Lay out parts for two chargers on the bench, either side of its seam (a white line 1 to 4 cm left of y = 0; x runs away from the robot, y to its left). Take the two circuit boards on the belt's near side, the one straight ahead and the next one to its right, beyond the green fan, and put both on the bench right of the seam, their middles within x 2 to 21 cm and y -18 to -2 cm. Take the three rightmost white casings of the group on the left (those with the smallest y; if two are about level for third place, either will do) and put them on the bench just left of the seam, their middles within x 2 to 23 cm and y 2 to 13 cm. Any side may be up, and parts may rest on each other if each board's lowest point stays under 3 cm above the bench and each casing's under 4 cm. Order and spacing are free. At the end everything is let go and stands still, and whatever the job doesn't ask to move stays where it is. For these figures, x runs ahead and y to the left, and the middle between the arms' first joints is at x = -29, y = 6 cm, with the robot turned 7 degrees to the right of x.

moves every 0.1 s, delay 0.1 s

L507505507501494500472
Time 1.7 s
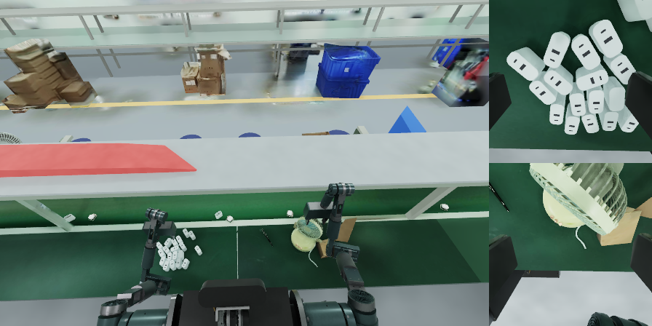C548 R588751365498600496600502504080e602753330 L380790361497600497600503502080e378773299

R502499499 L514508515503488500472
R502499499 L526517524504479500490
R502500499 L534523533504471500500
L533522531503474499500
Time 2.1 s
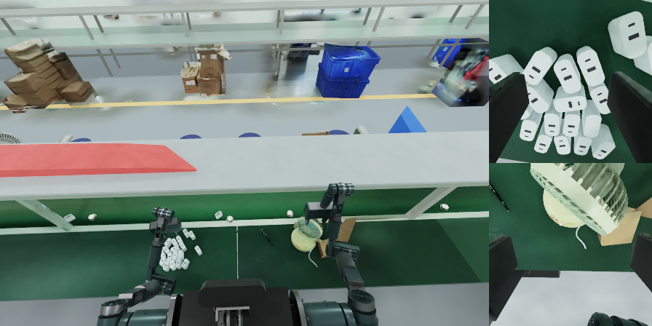C548 R588751365498600496600503504080e601753330 L385795367496600500597504523054e384774300

L529519527504477499500
L520511520504483499500
L514507513502490499500e500497505
L507502507501495500500e493498504
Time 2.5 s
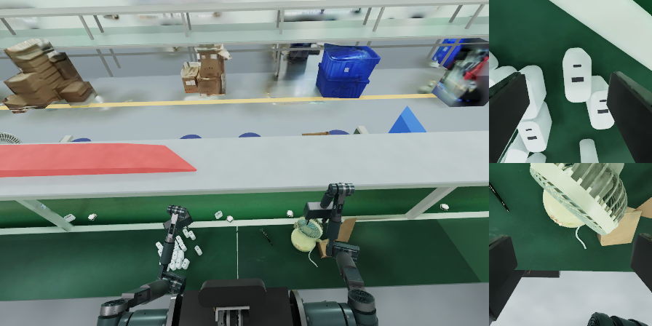C548 R588751365498600496600502504080e602753330 L398805378497600503584501554054e397774301

L500498503
L500497502
L500497502
L500496503
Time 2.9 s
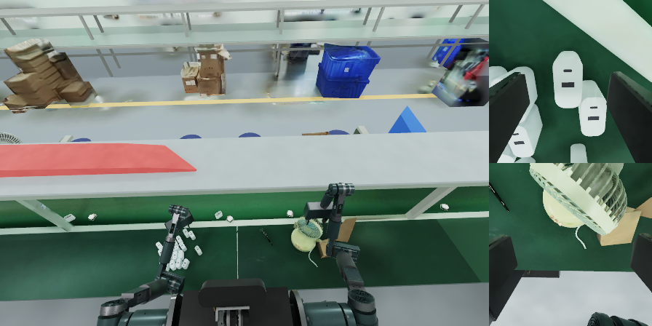C548 R588751365498600496600502504080e602753330 L399806379497600504581500558054e395773302

L500498502
hold
hold
hold
L499511500500500500487
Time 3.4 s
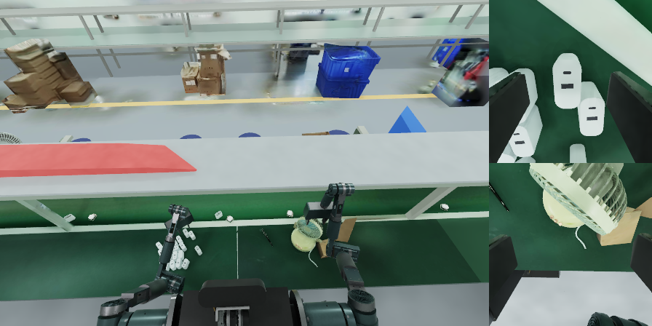C548 R588751365498600496600502504080e602753330 L399805380497600504581500559054e395773302

L499523500500499500487
L499523499499499500495
L499519499e486503495
L500510500500500500472e484501498
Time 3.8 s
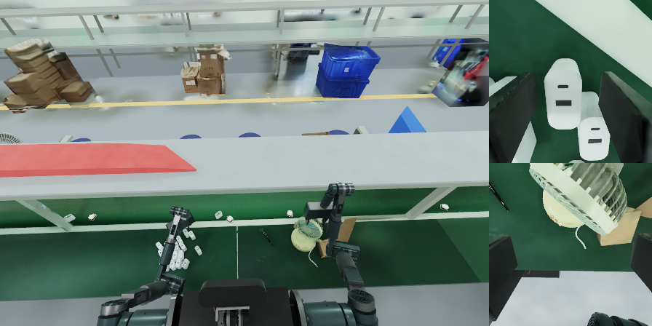C548 R588751365498600496600502504080e602753330 L399812380497600504581500559042e394774300

L498503500500500501472
L499500500500500500490
L500499500500500500492
L498492499500500500492
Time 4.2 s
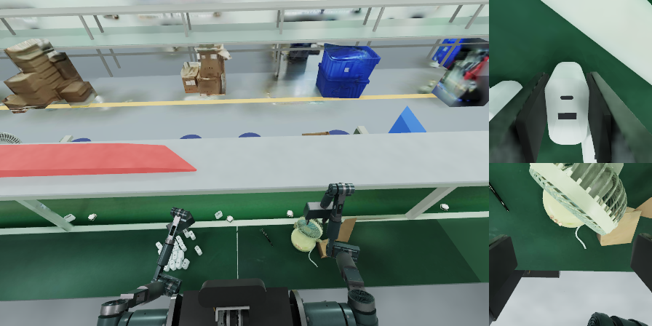C548 R588751365498600496600502504080e602753330 L399814380497600504581500559023e391775300

L495485497500500500492e489498504
L496477498e489495507
L495471500
L499476501
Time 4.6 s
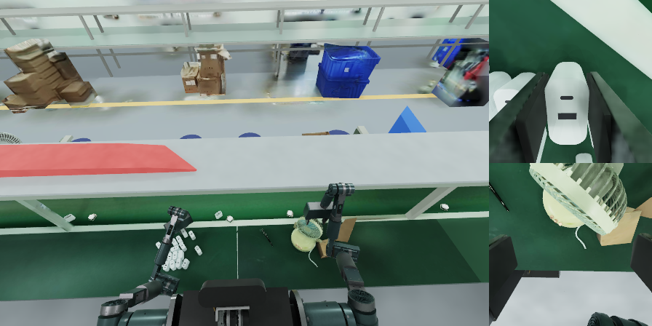C548 R588751365498600496600502504080e602753330 L397807379496600503581501559023e388774301

L499485501
L499493500
L500498501
hold
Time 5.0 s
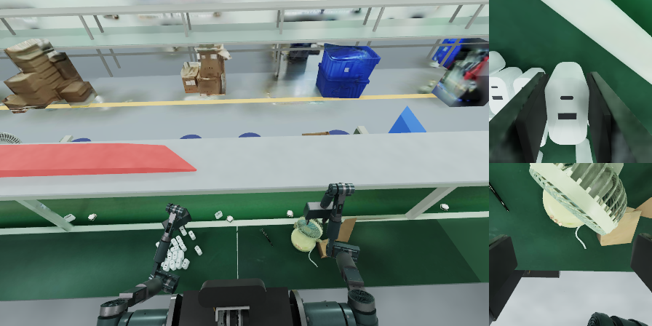C548 R588751365498600496600502504080e602753330 L397802379496600504581501559023e388772304

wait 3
L512500498500503500490
L525501496500506500490
L544501494500510500490
L558501493500514500490
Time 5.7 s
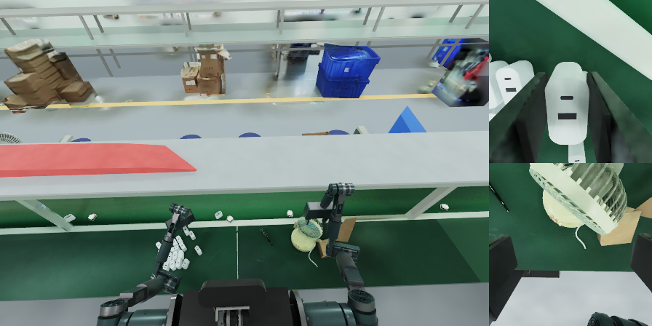C548 R588751365498600496600502504080e602753330 L405801379497600505584500554023e391772304

L563502492500515500490e514497505
L565502491500516500490e512495508
L563502491500516500490
L564501491500515500490
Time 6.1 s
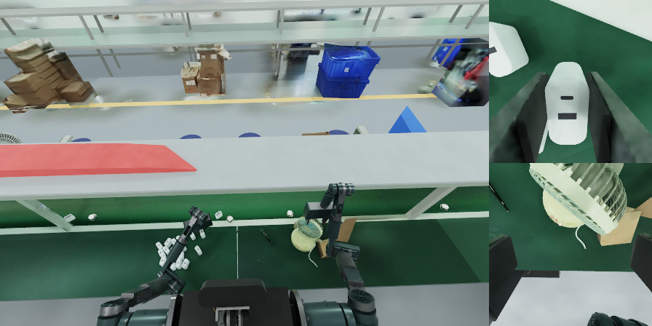C548 R588751365498600496600502504080e602753330 L431803375498600504594501533023e398771306

L563501492500515500490
L565501492500516500490e516484517
L555505492500513500490e508484518
L542509495501511501490
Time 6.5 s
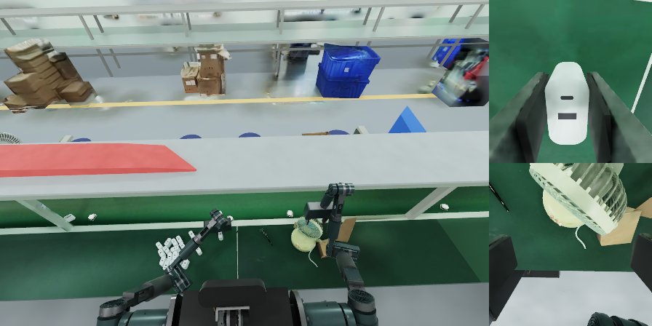C548 R588751365498600496600502504080e602753330 L457804373500600504599500513023e407767311

L524519497501506500490
L510527499e491500503
L502521500e487498507
L497513500
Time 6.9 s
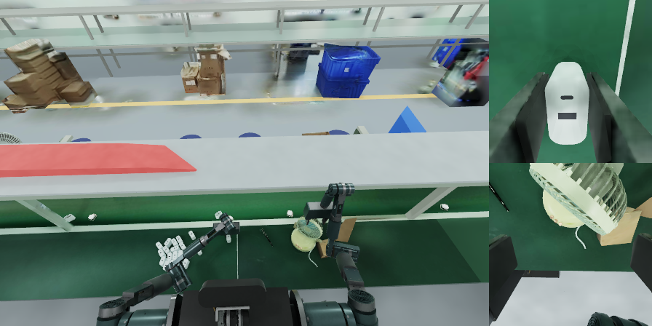C548 R588751365498600496600502504080e602753330 L469812372500600505600500504023e408764313

L499506500500501501522
L500502500500501500522
L500500500500500500507e495497505
Le496497505
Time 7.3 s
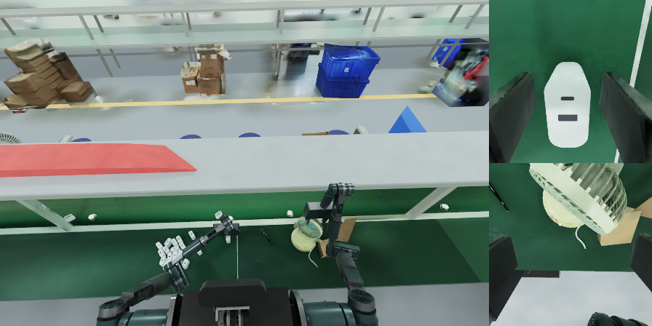C548 R588751365498600496600502504080e602753330 L469815372500600505600500503044e406764314

hold
hold
hold
hold
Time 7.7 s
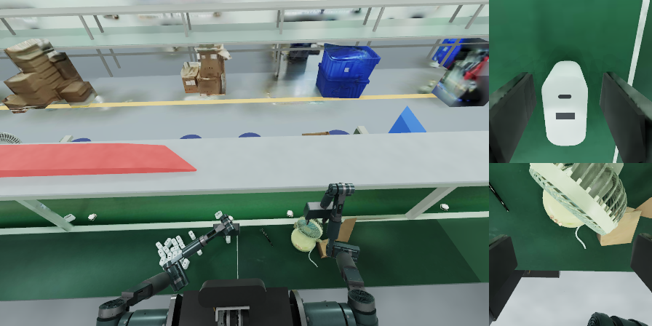C548 R588751365498600496600502504080e602753330 L469815372500600506600500503044e406764315

L500489500
L500478500
L491477502500497499500
L482479503500494499500
L462489504499488500508e473502503
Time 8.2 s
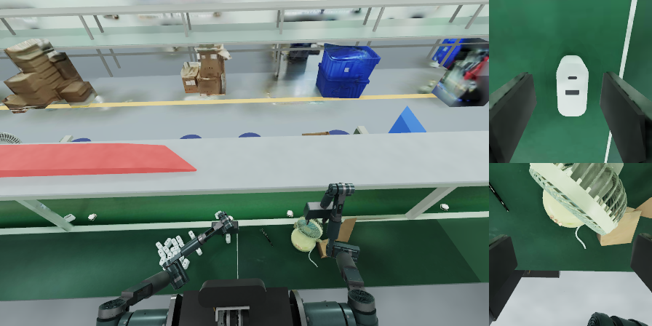C548 R588751365498600496600502504080e602753330 L466807372500600505600500506044e404763316

L448498504498484499508e462506498
L440500505498482499500
L438500506498481499500
L439500505498481500500
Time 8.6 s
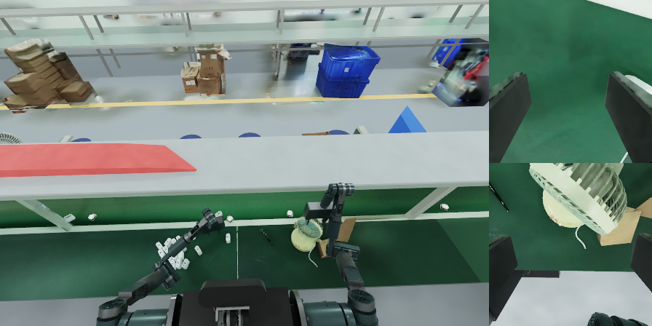C548 R588751365498600496600502504080e602753330 L444804374500600503595499530051e391765314

L438501505498480500500
L444500505499482500500
L451499504499485500500
L466500503499490500500
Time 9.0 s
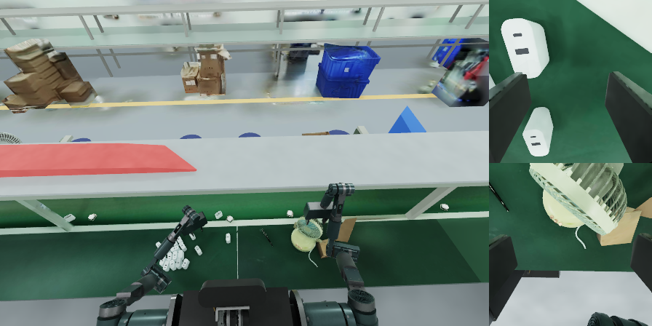C548 R588751365498600496600502504080e602753330 L419804375500600501584500555051e379768309

L477500502499493500500
L490500501500497500500
L497500500
hold
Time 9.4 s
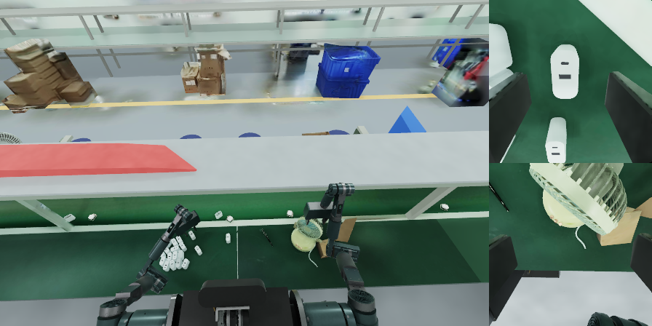C548 R588751365498600496600502504080e602753330 L411804375500600500579500562051e375768307

hold
hold
L499508499499500500489
L498516498499501499489
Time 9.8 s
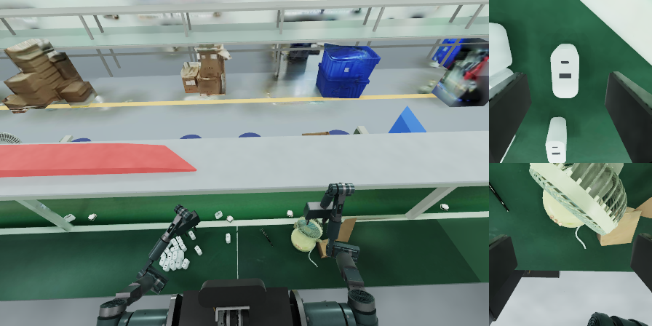C548 R588751365498600496600502504080e602753330 L411805375500600500579500562048e375768307

L498520497
L499521498
L500517499
L500511499
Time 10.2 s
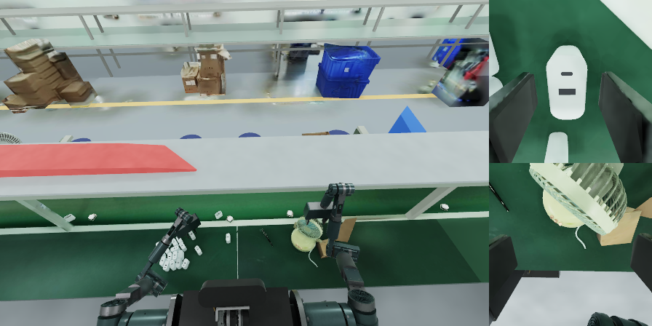C548 R588751365498600496600502504080e602753330 L410812374501600499579500561042e374770304

L500506500500500501472
L500502500500500501472
L500500500500500500491
L500499500500500500492
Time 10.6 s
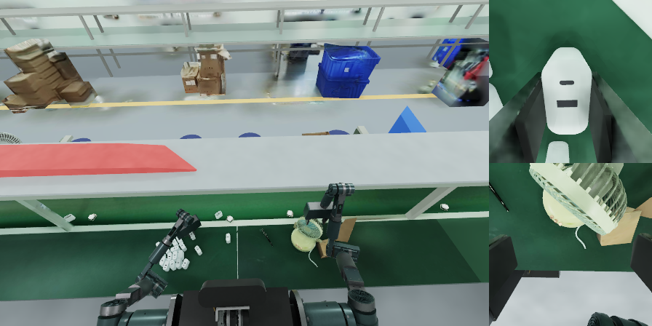C548 R588751365498600496600502504080e602753330 L410815374500600499579500561023e374770304

L503490499500500500492
L506482498500500500492
L505482499
L503483501
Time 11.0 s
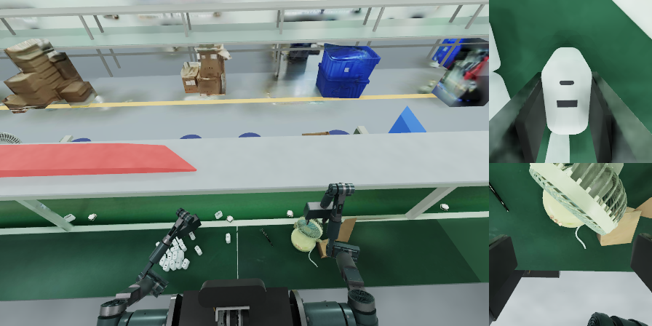C548 R588751365498600496600502504080e602753330 L411812373500600498579501561023e374770304

L501491501
L501497500
hold
hold
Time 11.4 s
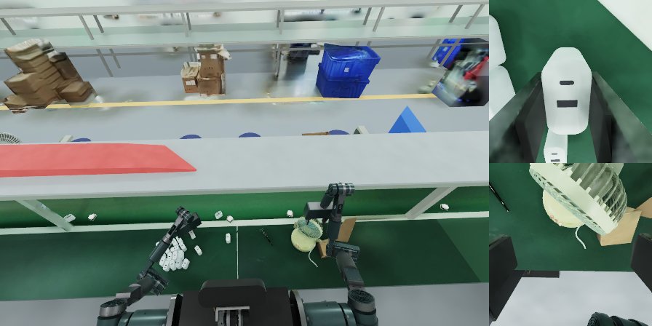C548 R588751365498600496600502504080e602753330 L412807374500600499579501561023e376769306

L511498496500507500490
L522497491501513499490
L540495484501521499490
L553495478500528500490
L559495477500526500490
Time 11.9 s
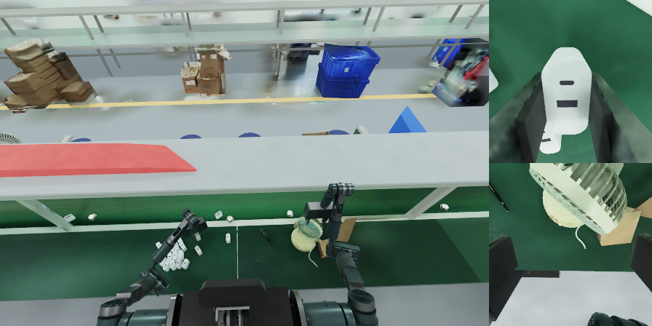C548 R588751365498600496600502504080e602753330 L425806369500600499592500540023e379769307

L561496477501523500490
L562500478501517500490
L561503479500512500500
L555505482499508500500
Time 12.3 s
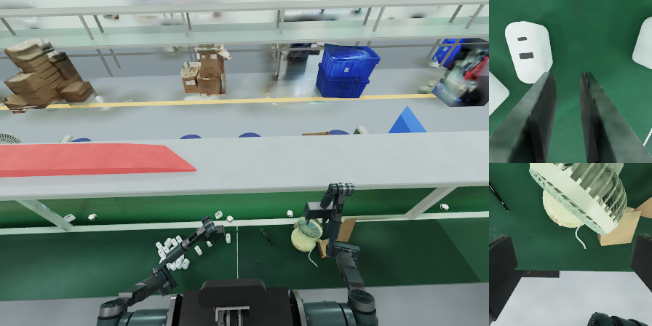C548 R588751365498600496600502504080e602753330 L451806360500600499600500510015e391768310

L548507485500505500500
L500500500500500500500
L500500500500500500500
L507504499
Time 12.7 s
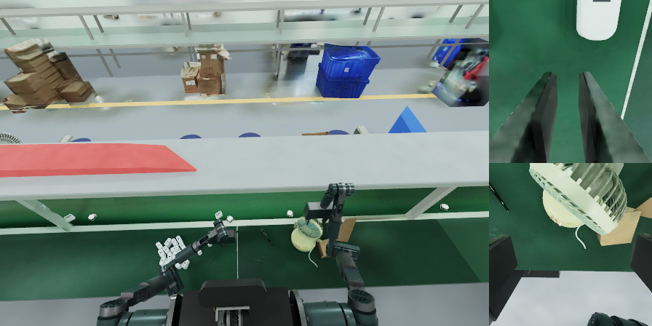C548 R588751365498600496600502504080e602753330 L464807356501600499600499504014e400768311

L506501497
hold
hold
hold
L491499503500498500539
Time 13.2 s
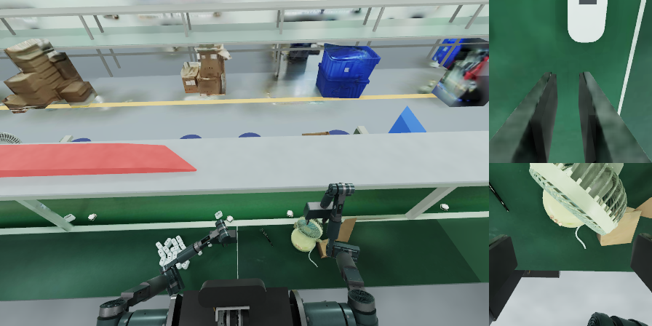C548 R588751365498600496600502504080e602753330 L466807356501600500600499504014e400767311

L482498506500496500539
L467497511500494500517
L455496514500492500500
L455496514500491500500
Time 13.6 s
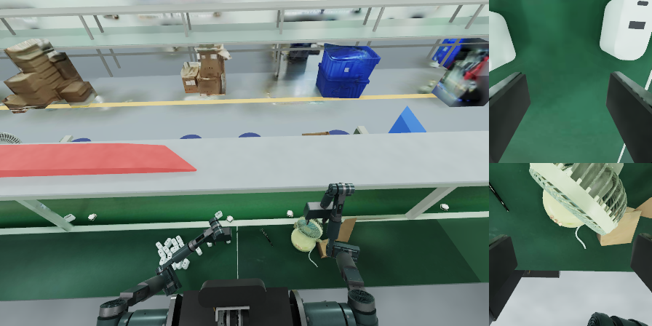C548 R588751365498600496600502504080e602753330 L458806359501600500600499509053e396768311

L462496512500492500500
L473497509500495500500
L482499506500497500500
L492499503
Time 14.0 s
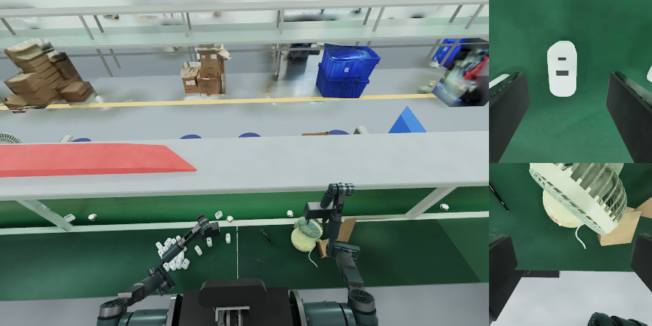C548 R588751365498600496600502504080e602753330 L440805364500600500598500521053e386769310

hold
hold
hold
L501508499499501501488
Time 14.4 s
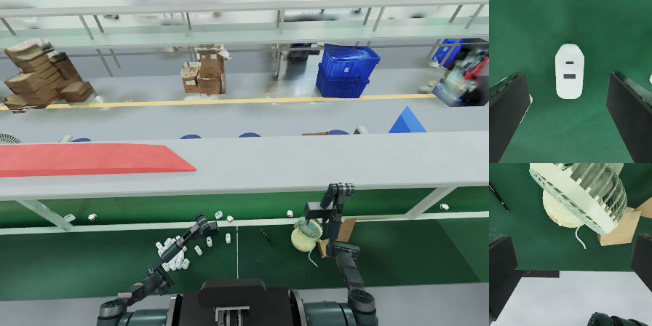C548 R588751365498600496600502504080e602753330 L439804364500600500598500522053e385769309

L501516499499502501488
L500519499500502500495
L500520499
L500516499
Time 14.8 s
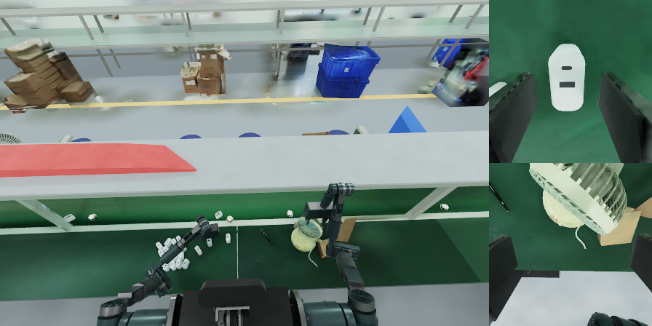C548 R588751365498600496600502504080e602753330 L439811364500600499598500520042e384770308

L500511499
L499506500500500500472
L499502500500500500472
L500500500500500500491
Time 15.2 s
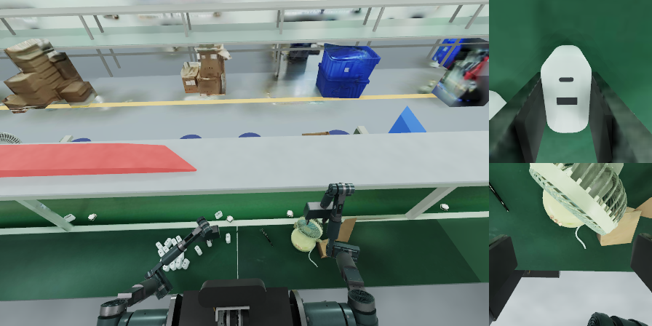C548 R588751365498600496600502504080e602753330 L439815364500600499598500519024e383770307

L500499500500500500492
L504490499500500500492
L507482498
L506481499
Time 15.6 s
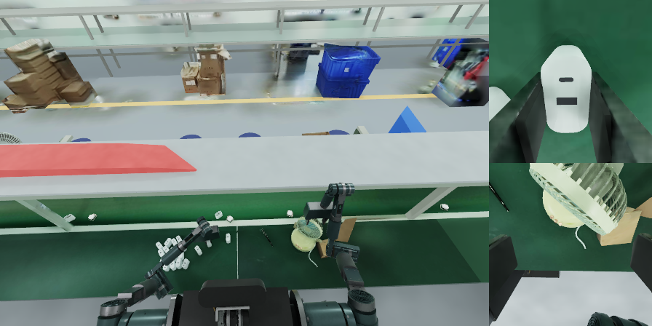C548 R588751365498600496600502504080e602753330 L439813363499600499598501520023e384770307

L503483500
L502491500
L501498501
hold
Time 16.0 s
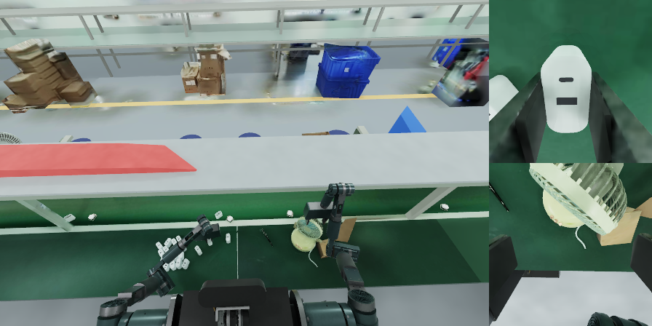C548 R588751365498600496600502504080e602753330 L441807363500600499598501519023e386769309

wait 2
L511499496500502500490
L522499493500504500490
L539499487500507500490
L553499483500509500490
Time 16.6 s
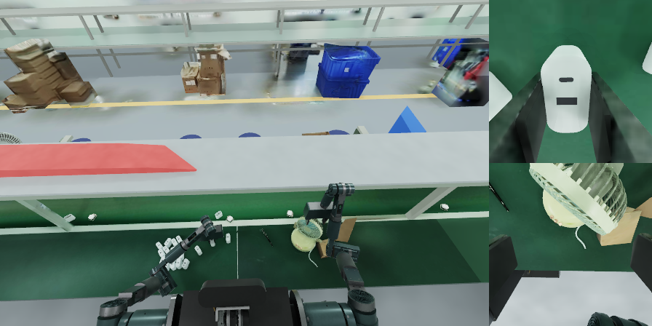C548 R588751365498600496600502504080e602753330 L448807361499600499599501515023e390769310

L551501483500508500490
L542504486500507500490
L526511492500505499490
L510519497
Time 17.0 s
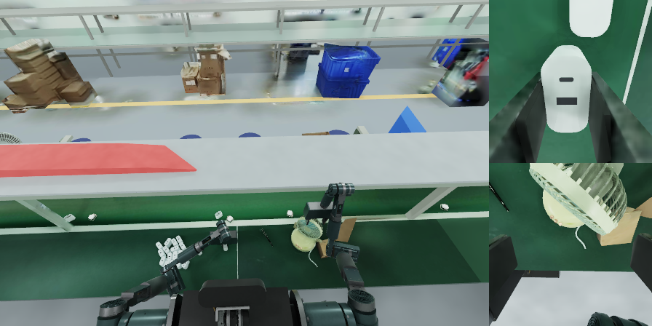C548 R588751365498600496600502504080e602753330 L466808356499600499600501505023e402767311

L502517498
L500512499
L500506500500500500522
L500502500500500500522
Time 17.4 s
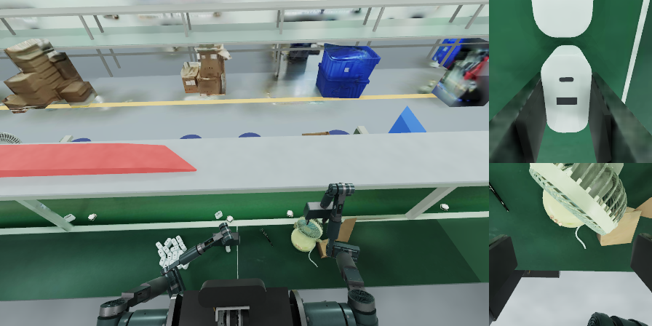C548 R588751365498600496600502504080e602753330 L469814355500600499600500503030e402768310

L500501500500500500507
L500500500
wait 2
L499489500
L499478500
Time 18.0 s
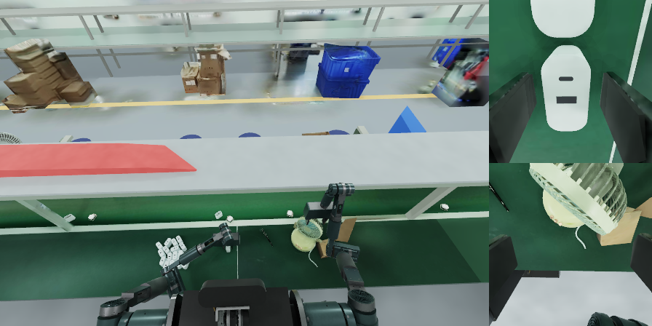C548 R588751365498600496600502504080e602753330 L469814355500600499600500503044e402768310

L501477510502504499500
L502480520504508497500
L501490538508515495515
L500500554512521494515
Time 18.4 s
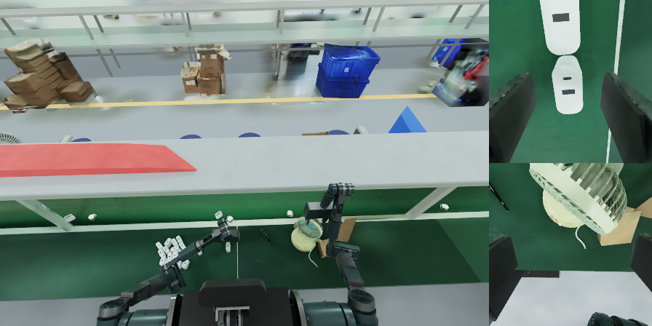C548 R588751365498600496600502504080e602753330 L469806359502600502600498497044e402766313

L497502560514522495500
L497502563516523495500e483491510
L498502556515520497500e489495505
L499503547512517498500
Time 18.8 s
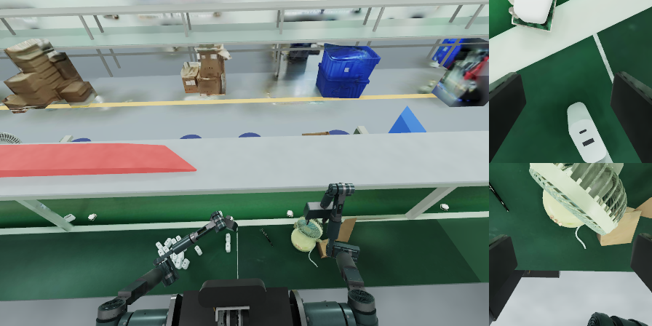C548 R588751365498600496600502504080e602753330 L469806384515597520592494461059e393761319

L499501534509513499500
L497500522506507500500
L499501511503503500500e502502498
L500500503e504504497
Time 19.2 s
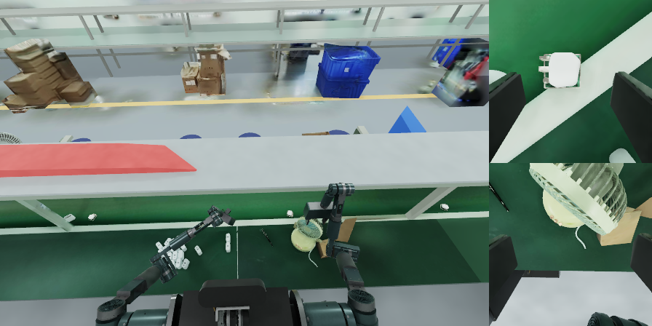C548 R588751365498600496600502504080e602753330 L468808400522593531583499444059e390758322

hold
hold
hold
L500509501
L501518502
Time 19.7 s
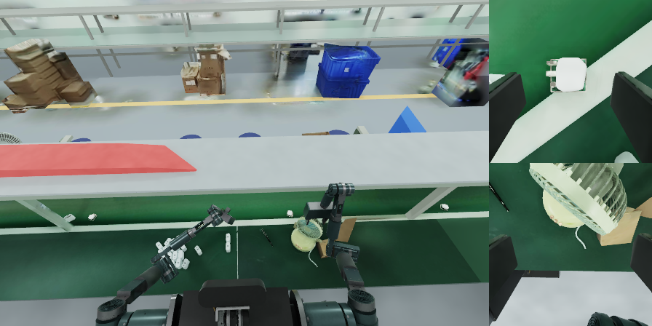C548 R588751365498600496600502504080e602753330 L467808401522592532583500444059e391759321

L503522504
L505522506
L504517505e508504495
L503511503e507504496
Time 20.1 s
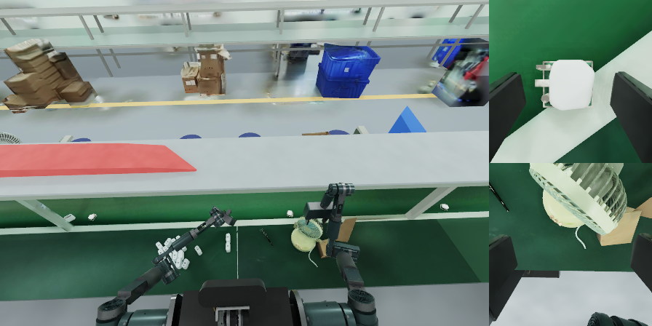C548 R588751365498600496600502504080e602753330 L469817403521592532583500443059e393760320

L502506501500499499470
L501502500500500499470
L500500500500500500490
L500499500500500500491
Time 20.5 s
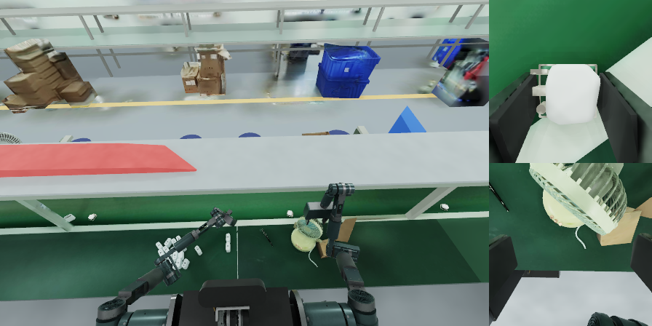C548 R588751365498600496600502504080e602753330 L470819404522592532583500443039e395760319

L502492498500500500491
L504485496500500500491
L504483496
L501486497
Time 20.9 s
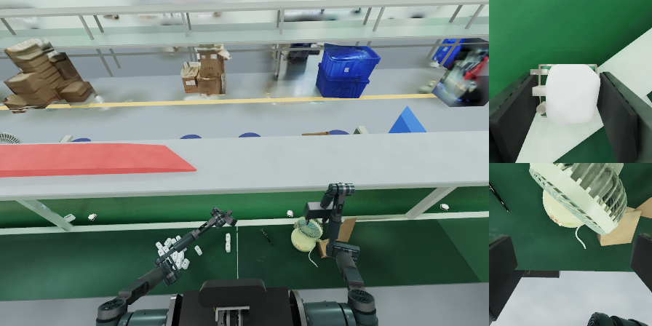C548 R588751365498600496600502504080e602753330 L470816402522592531583500444039e395760319

L500492498
L500498500
hold
hold
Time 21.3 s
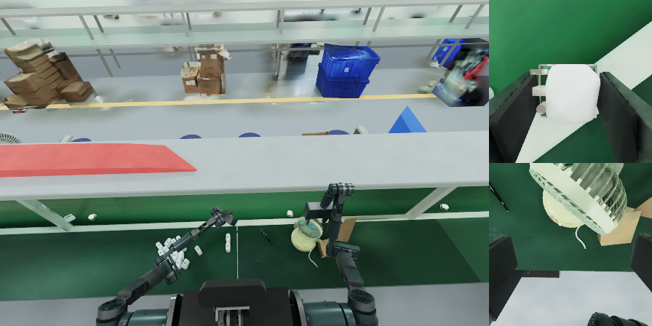C548 R588751365498600496600502504080e602753330 L471812402522592532582499443039e395760319

L509499491500502500490
L519499483500504500490
L533499470500507500490
L543499461500509500490
L547499457500510500490
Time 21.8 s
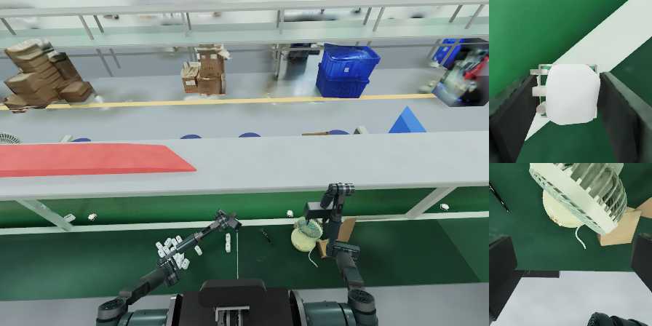C548 R588751365498600496600502504080e602753330 L481812393524592530578500438039e399761318

L549498455500510500490e530509484
L542501462500508500490e528509483
L536504467500507499490
L522512479500505499490
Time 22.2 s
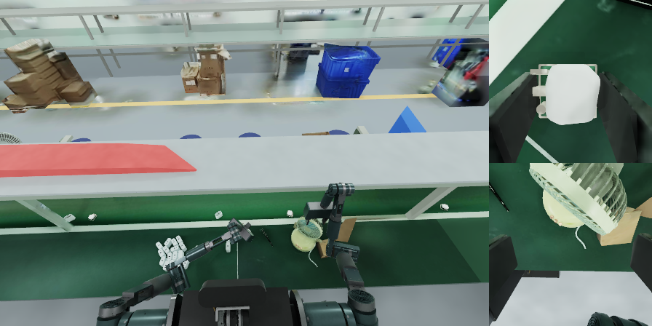C548 R588751365498600496600502504080e602753330 L501811376528592527569500428039e409765313

L510520491
L503517497e506507489
L500512499e506507489
L500507498499500500521
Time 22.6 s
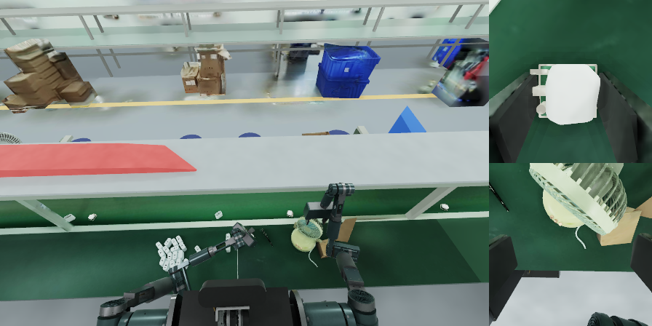C548 R588751365498600496600502504080e602753330 L504819373529592526567500425039e412767309

L500502499500500500521
L500501500500500500506
hold
hold
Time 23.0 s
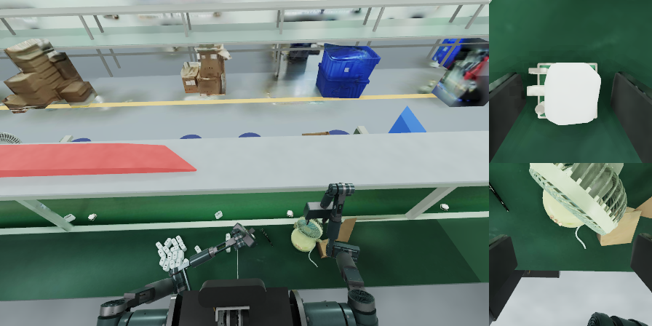C548 R588751365498600496600502504080e602753330 L505819373529592526567500426059e413768308

hold
R487504501501494499474 L500492500
R474508502502488499474 L500484500
R456515503502480497491 L496479500499498500500
R442521505503473496500 L492476499498496500500
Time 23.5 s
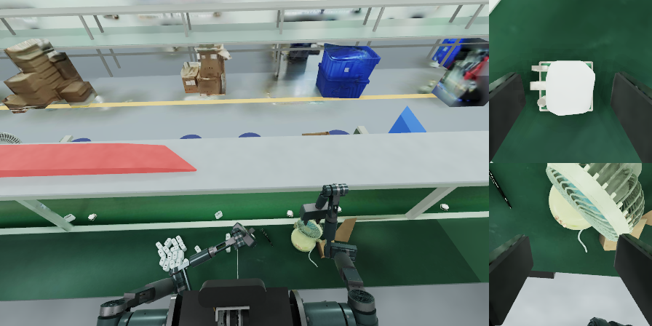C548 R580753365500600497599500517056e598754329 L504816372528592525567500426059e413767308

R438525504502470496500 L479483496495490500493
R438529504502470495500e483504497 L468490493493484500493
R445539505501471494500e491505494 L459493491491480500500
R454546506500472493500 L455493489490478500500
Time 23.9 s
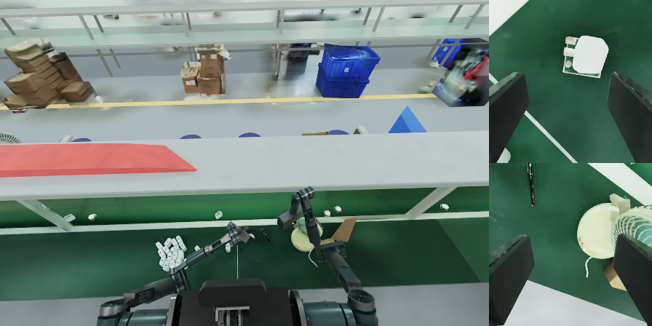C548 R554765367507600503582493557055e589757326 L494808370524594522580494440054e411769307

R465555505499475493500 L453494490491477500500
R474562505498477494500 L452494489491476501500
R485564507497480494500 L453494489492477501500e480506496
R492565510496481495500 L454495490493476501500e477505498
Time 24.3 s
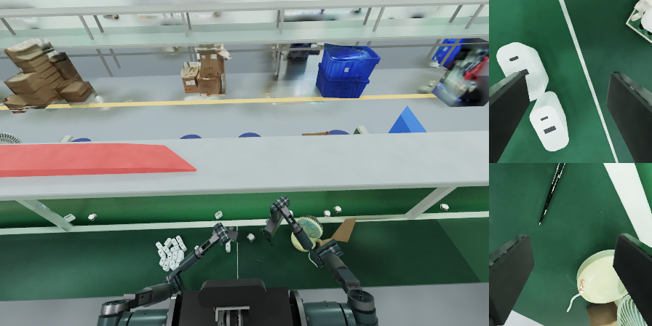C548 R539789370514599507554487583055e588761323 L473806364516597516596488473054e405773302

R508554521495484498500 L452495491493475502500
R521544532494487500500 L452496489492475502500
R536525540494493504500 L454497489493475502500
R546508547495497507500 L452499489494474502500e484506490
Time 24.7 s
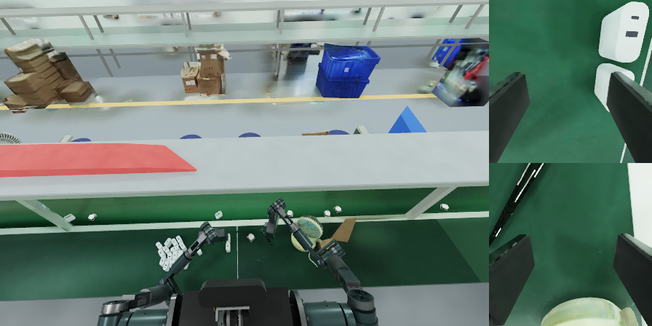C548 R541811379515599504533491594055e592762321 L455804360509599510599490508054e399776298

R551499550495499507500 L453501489494474502500e482506490
R550496547495499507500 L454501490495475503500
R546496543495500507500 L462502492496478503500
R540496539495500506500 L470502493496482502500
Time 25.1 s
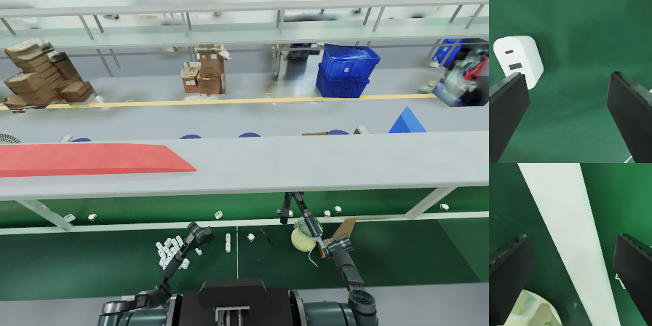C548 R563813402503600495529504596055e598751330 L433804354502600503587496550054e394779293

R529497528497500505500 L479501495497488501500
R517496518498500503500 L487501497499492501500
R508498509 L493501498500496501500
R501498503 Le494499502
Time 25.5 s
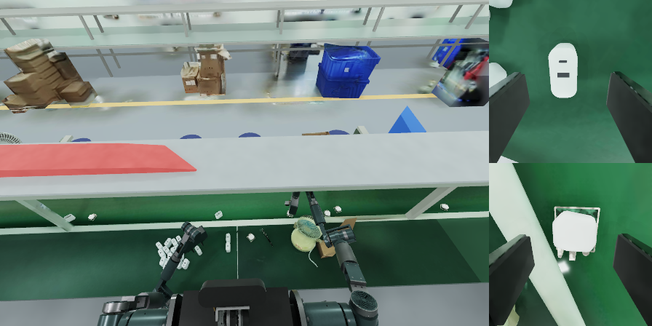C548 R574812413498599490529510595055e598740338 L425804352500600500577500564054e393780290

Le495499503
hold
hold
hold
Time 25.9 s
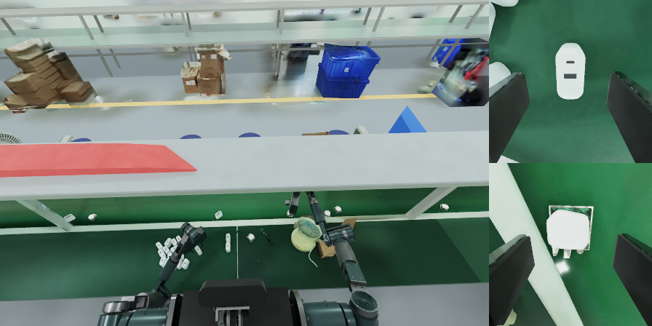C548 R574812414498599490529510595055e597740338 L424805351500600499577501564053e391780290

R496508499503502499500 L501512501500501499487
R492516497506503499500 L502524502499501499487
R495517497504502499500 L500523500499501500495
R499517498 L499518499
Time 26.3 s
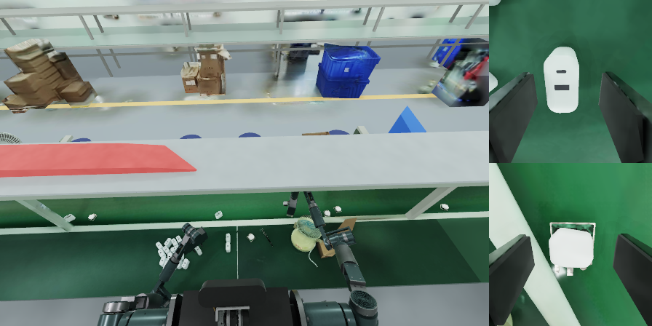C548 R571815414498600495531505595055e598744336 L425810352501600500577500563042e390781288

R499510498500500500471 L499510499500500500472
R500503499500500500471 L500503499500500500472
R500500500500500500490 L500500500500500500490
R500500499500500500491 L500500500500500500491
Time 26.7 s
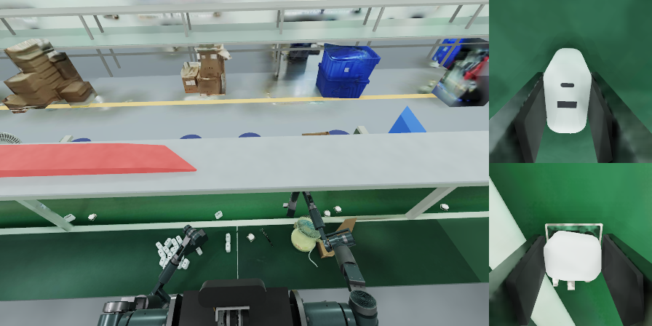C548 R572818413498600496532504595036e598746335 L424814352501600499578500563024e389782286

R498492498500500500490 L503491499500500500491
R496485496 L506482498
R497484496 L506481499
R499486498 L503483501
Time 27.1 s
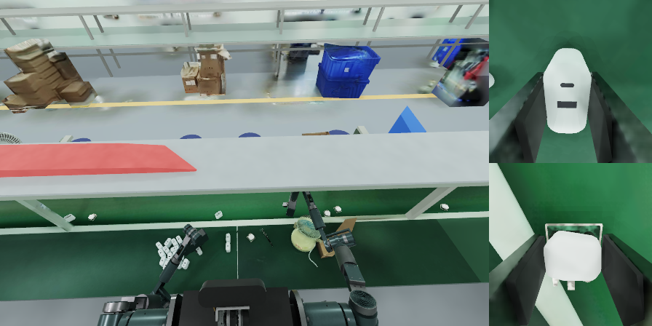C548 R571815413498600496532504595036e599746334 L425811351500600499578501563024e390781287

R500493499 L501490501
L501497501e497498504
Le496499503
hold
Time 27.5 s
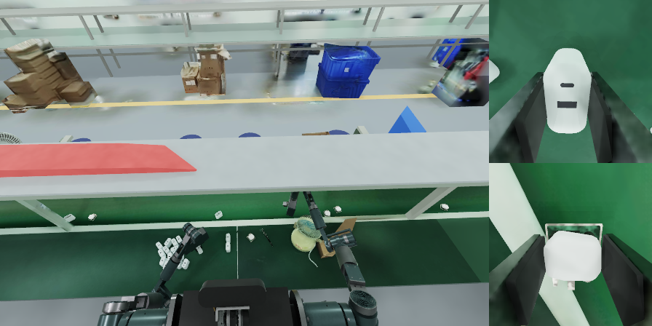C548 R570812412498600497532504595036e600746334 L426807351501600499578500563024e392780290

hold
hold
R490500491499500500490 L507500498500503500490
R480500483 L514500496500506500490
R466500470498499499490 L526500493500511500490
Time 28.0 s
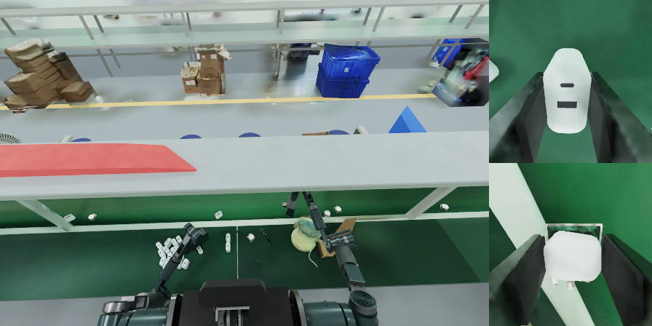C548 R568811410498600496532504595036e599747333 L428807351500600499579500561024e392780290

R454500460496499498490 L536500490500515500490
R448501456497499499490 L543499488500518500490
R449501455497499499490 L545499487500520501490
R451501452 L548500487500520500490e513492516
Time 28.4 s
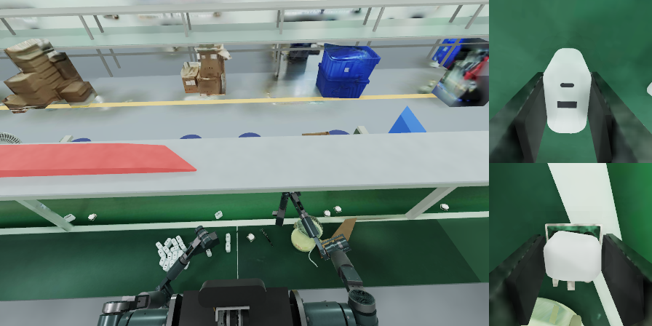C548 R550811392500600491532508594036e594755328 L444807347500600499591501540024e397779293

R451499452 L547500488500520500490e513491516
R454499450502499501490 L540500490501518501490
R457499448503499502490 L536501490500516500490
R463501452503500502490 L526506493500511500490
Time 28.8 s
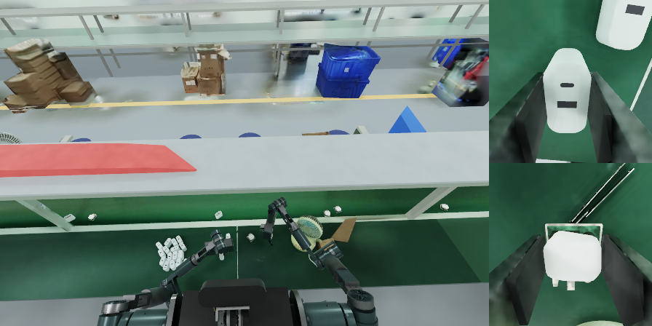C548 R530810370500600492532508595036e588764319 L463807342499600499599501513024e403776298

R468502459503500502490 L517511495500507500490
R479511474 L508514497500504500490
R491521487 L501516499
R498519494 L499513500
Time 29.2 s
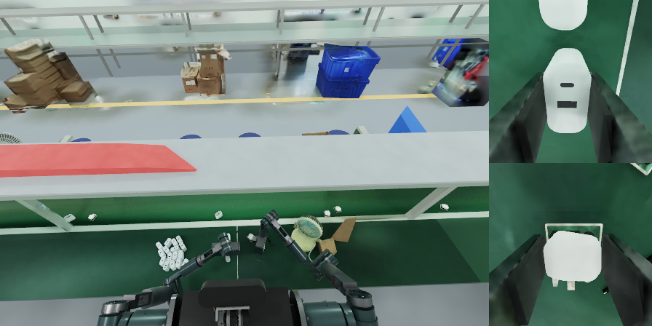C548 R519813355497600495531505595036e584770311 L470811341500600499600500503024e406775299

R499513498 L499509499
R500507500500500500520 L500504500500500500521
R500502500500500500520 L500502500500500500521
R500500500500500500507 L500501500500500500507
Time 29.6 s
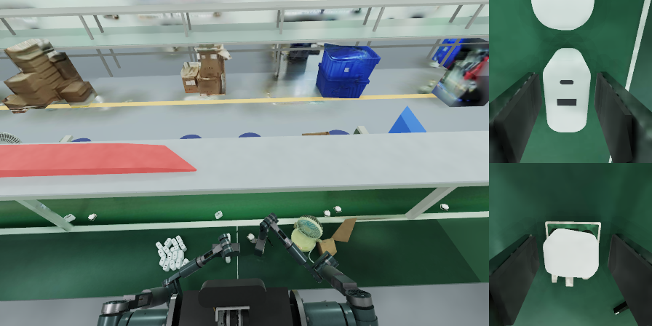C548 R518818354498600495531506595048e585772309 L470814341500600499600500503036e405776298

hold
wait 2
R500494500 L500489500
R500488500 L500479500
R503479500 L493473500500500501500
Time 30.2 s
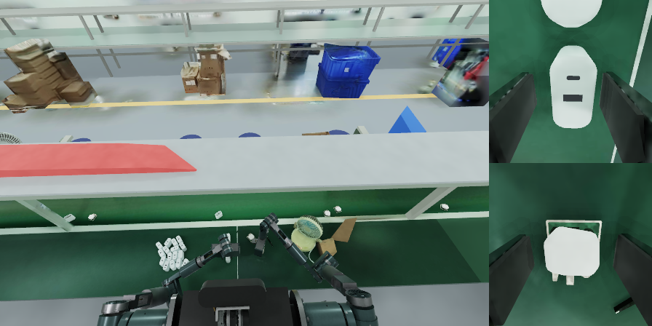C548 R519817354498600495531506595056e585771309 L469812341499600499600501503043e405775299

R505472499 L485471500
R512470500501500500524 L469476500500500502537
R519471499501500500524 L453481499499500504537
R519476499500500500506 L453484499499499504515
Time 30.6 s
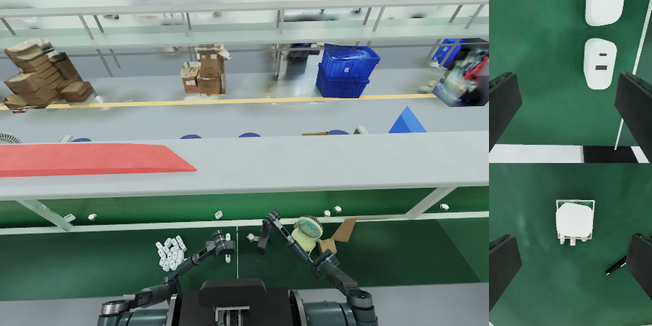C548 R521807353498600495531506595074e585770311 L462802340498600499600502503065e404774301

R515482500 L461485500500500503500
R511487500 L471490500
R507491500 L481494500500500502500
R503496500 L491497500
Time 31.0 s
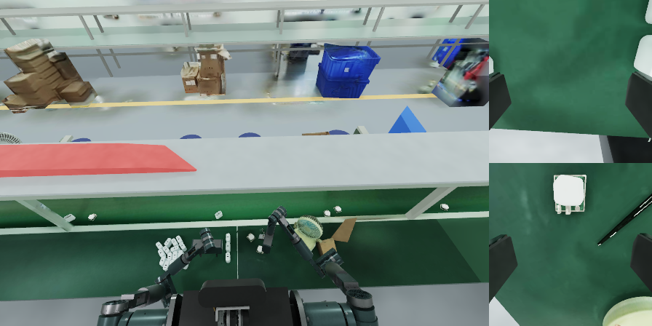C548 R528798353498600494531506595080e589769313 L444796339492600497600508503080e396775301

L498499501
hold
hold
hold
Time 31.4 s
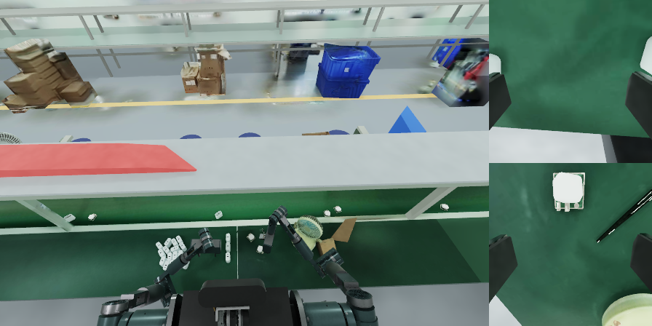C548 R529798353498600495531506595080e589768314 L443795339491600497600509503080e395775301

hold
hold
hold
hold
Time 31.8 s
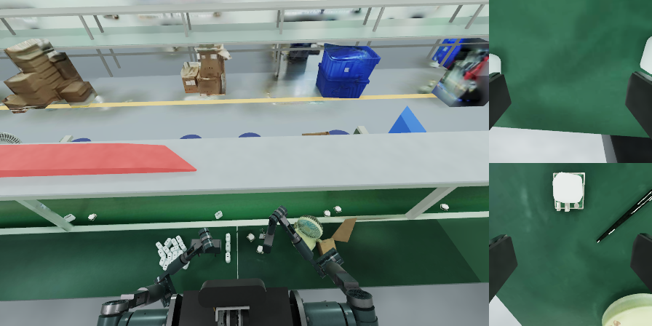C548 R529798353498600495531506595080e589768314 L443795339491600497600509503080e395775301

hold
hold
hold
hold
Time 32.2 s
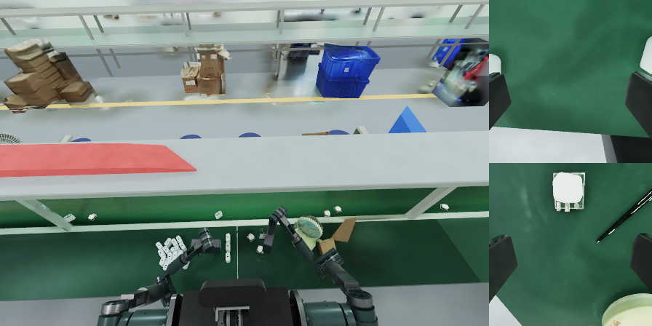C548 R529798353498600495531506595080e589768314 L443795339491600497600509503080e395775301

hold
hold
hold
hold
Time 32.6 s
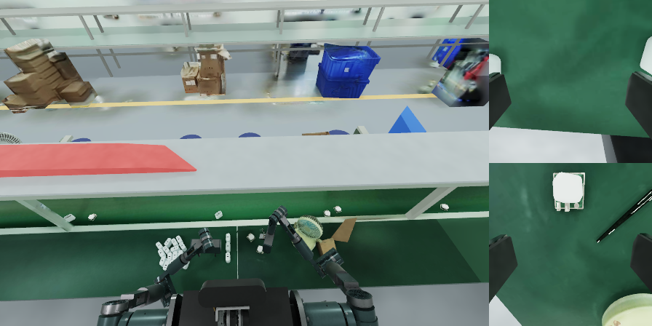C548 R529798353498600495531506595080e589768314 L443795339491600497600509503080e395775301

done
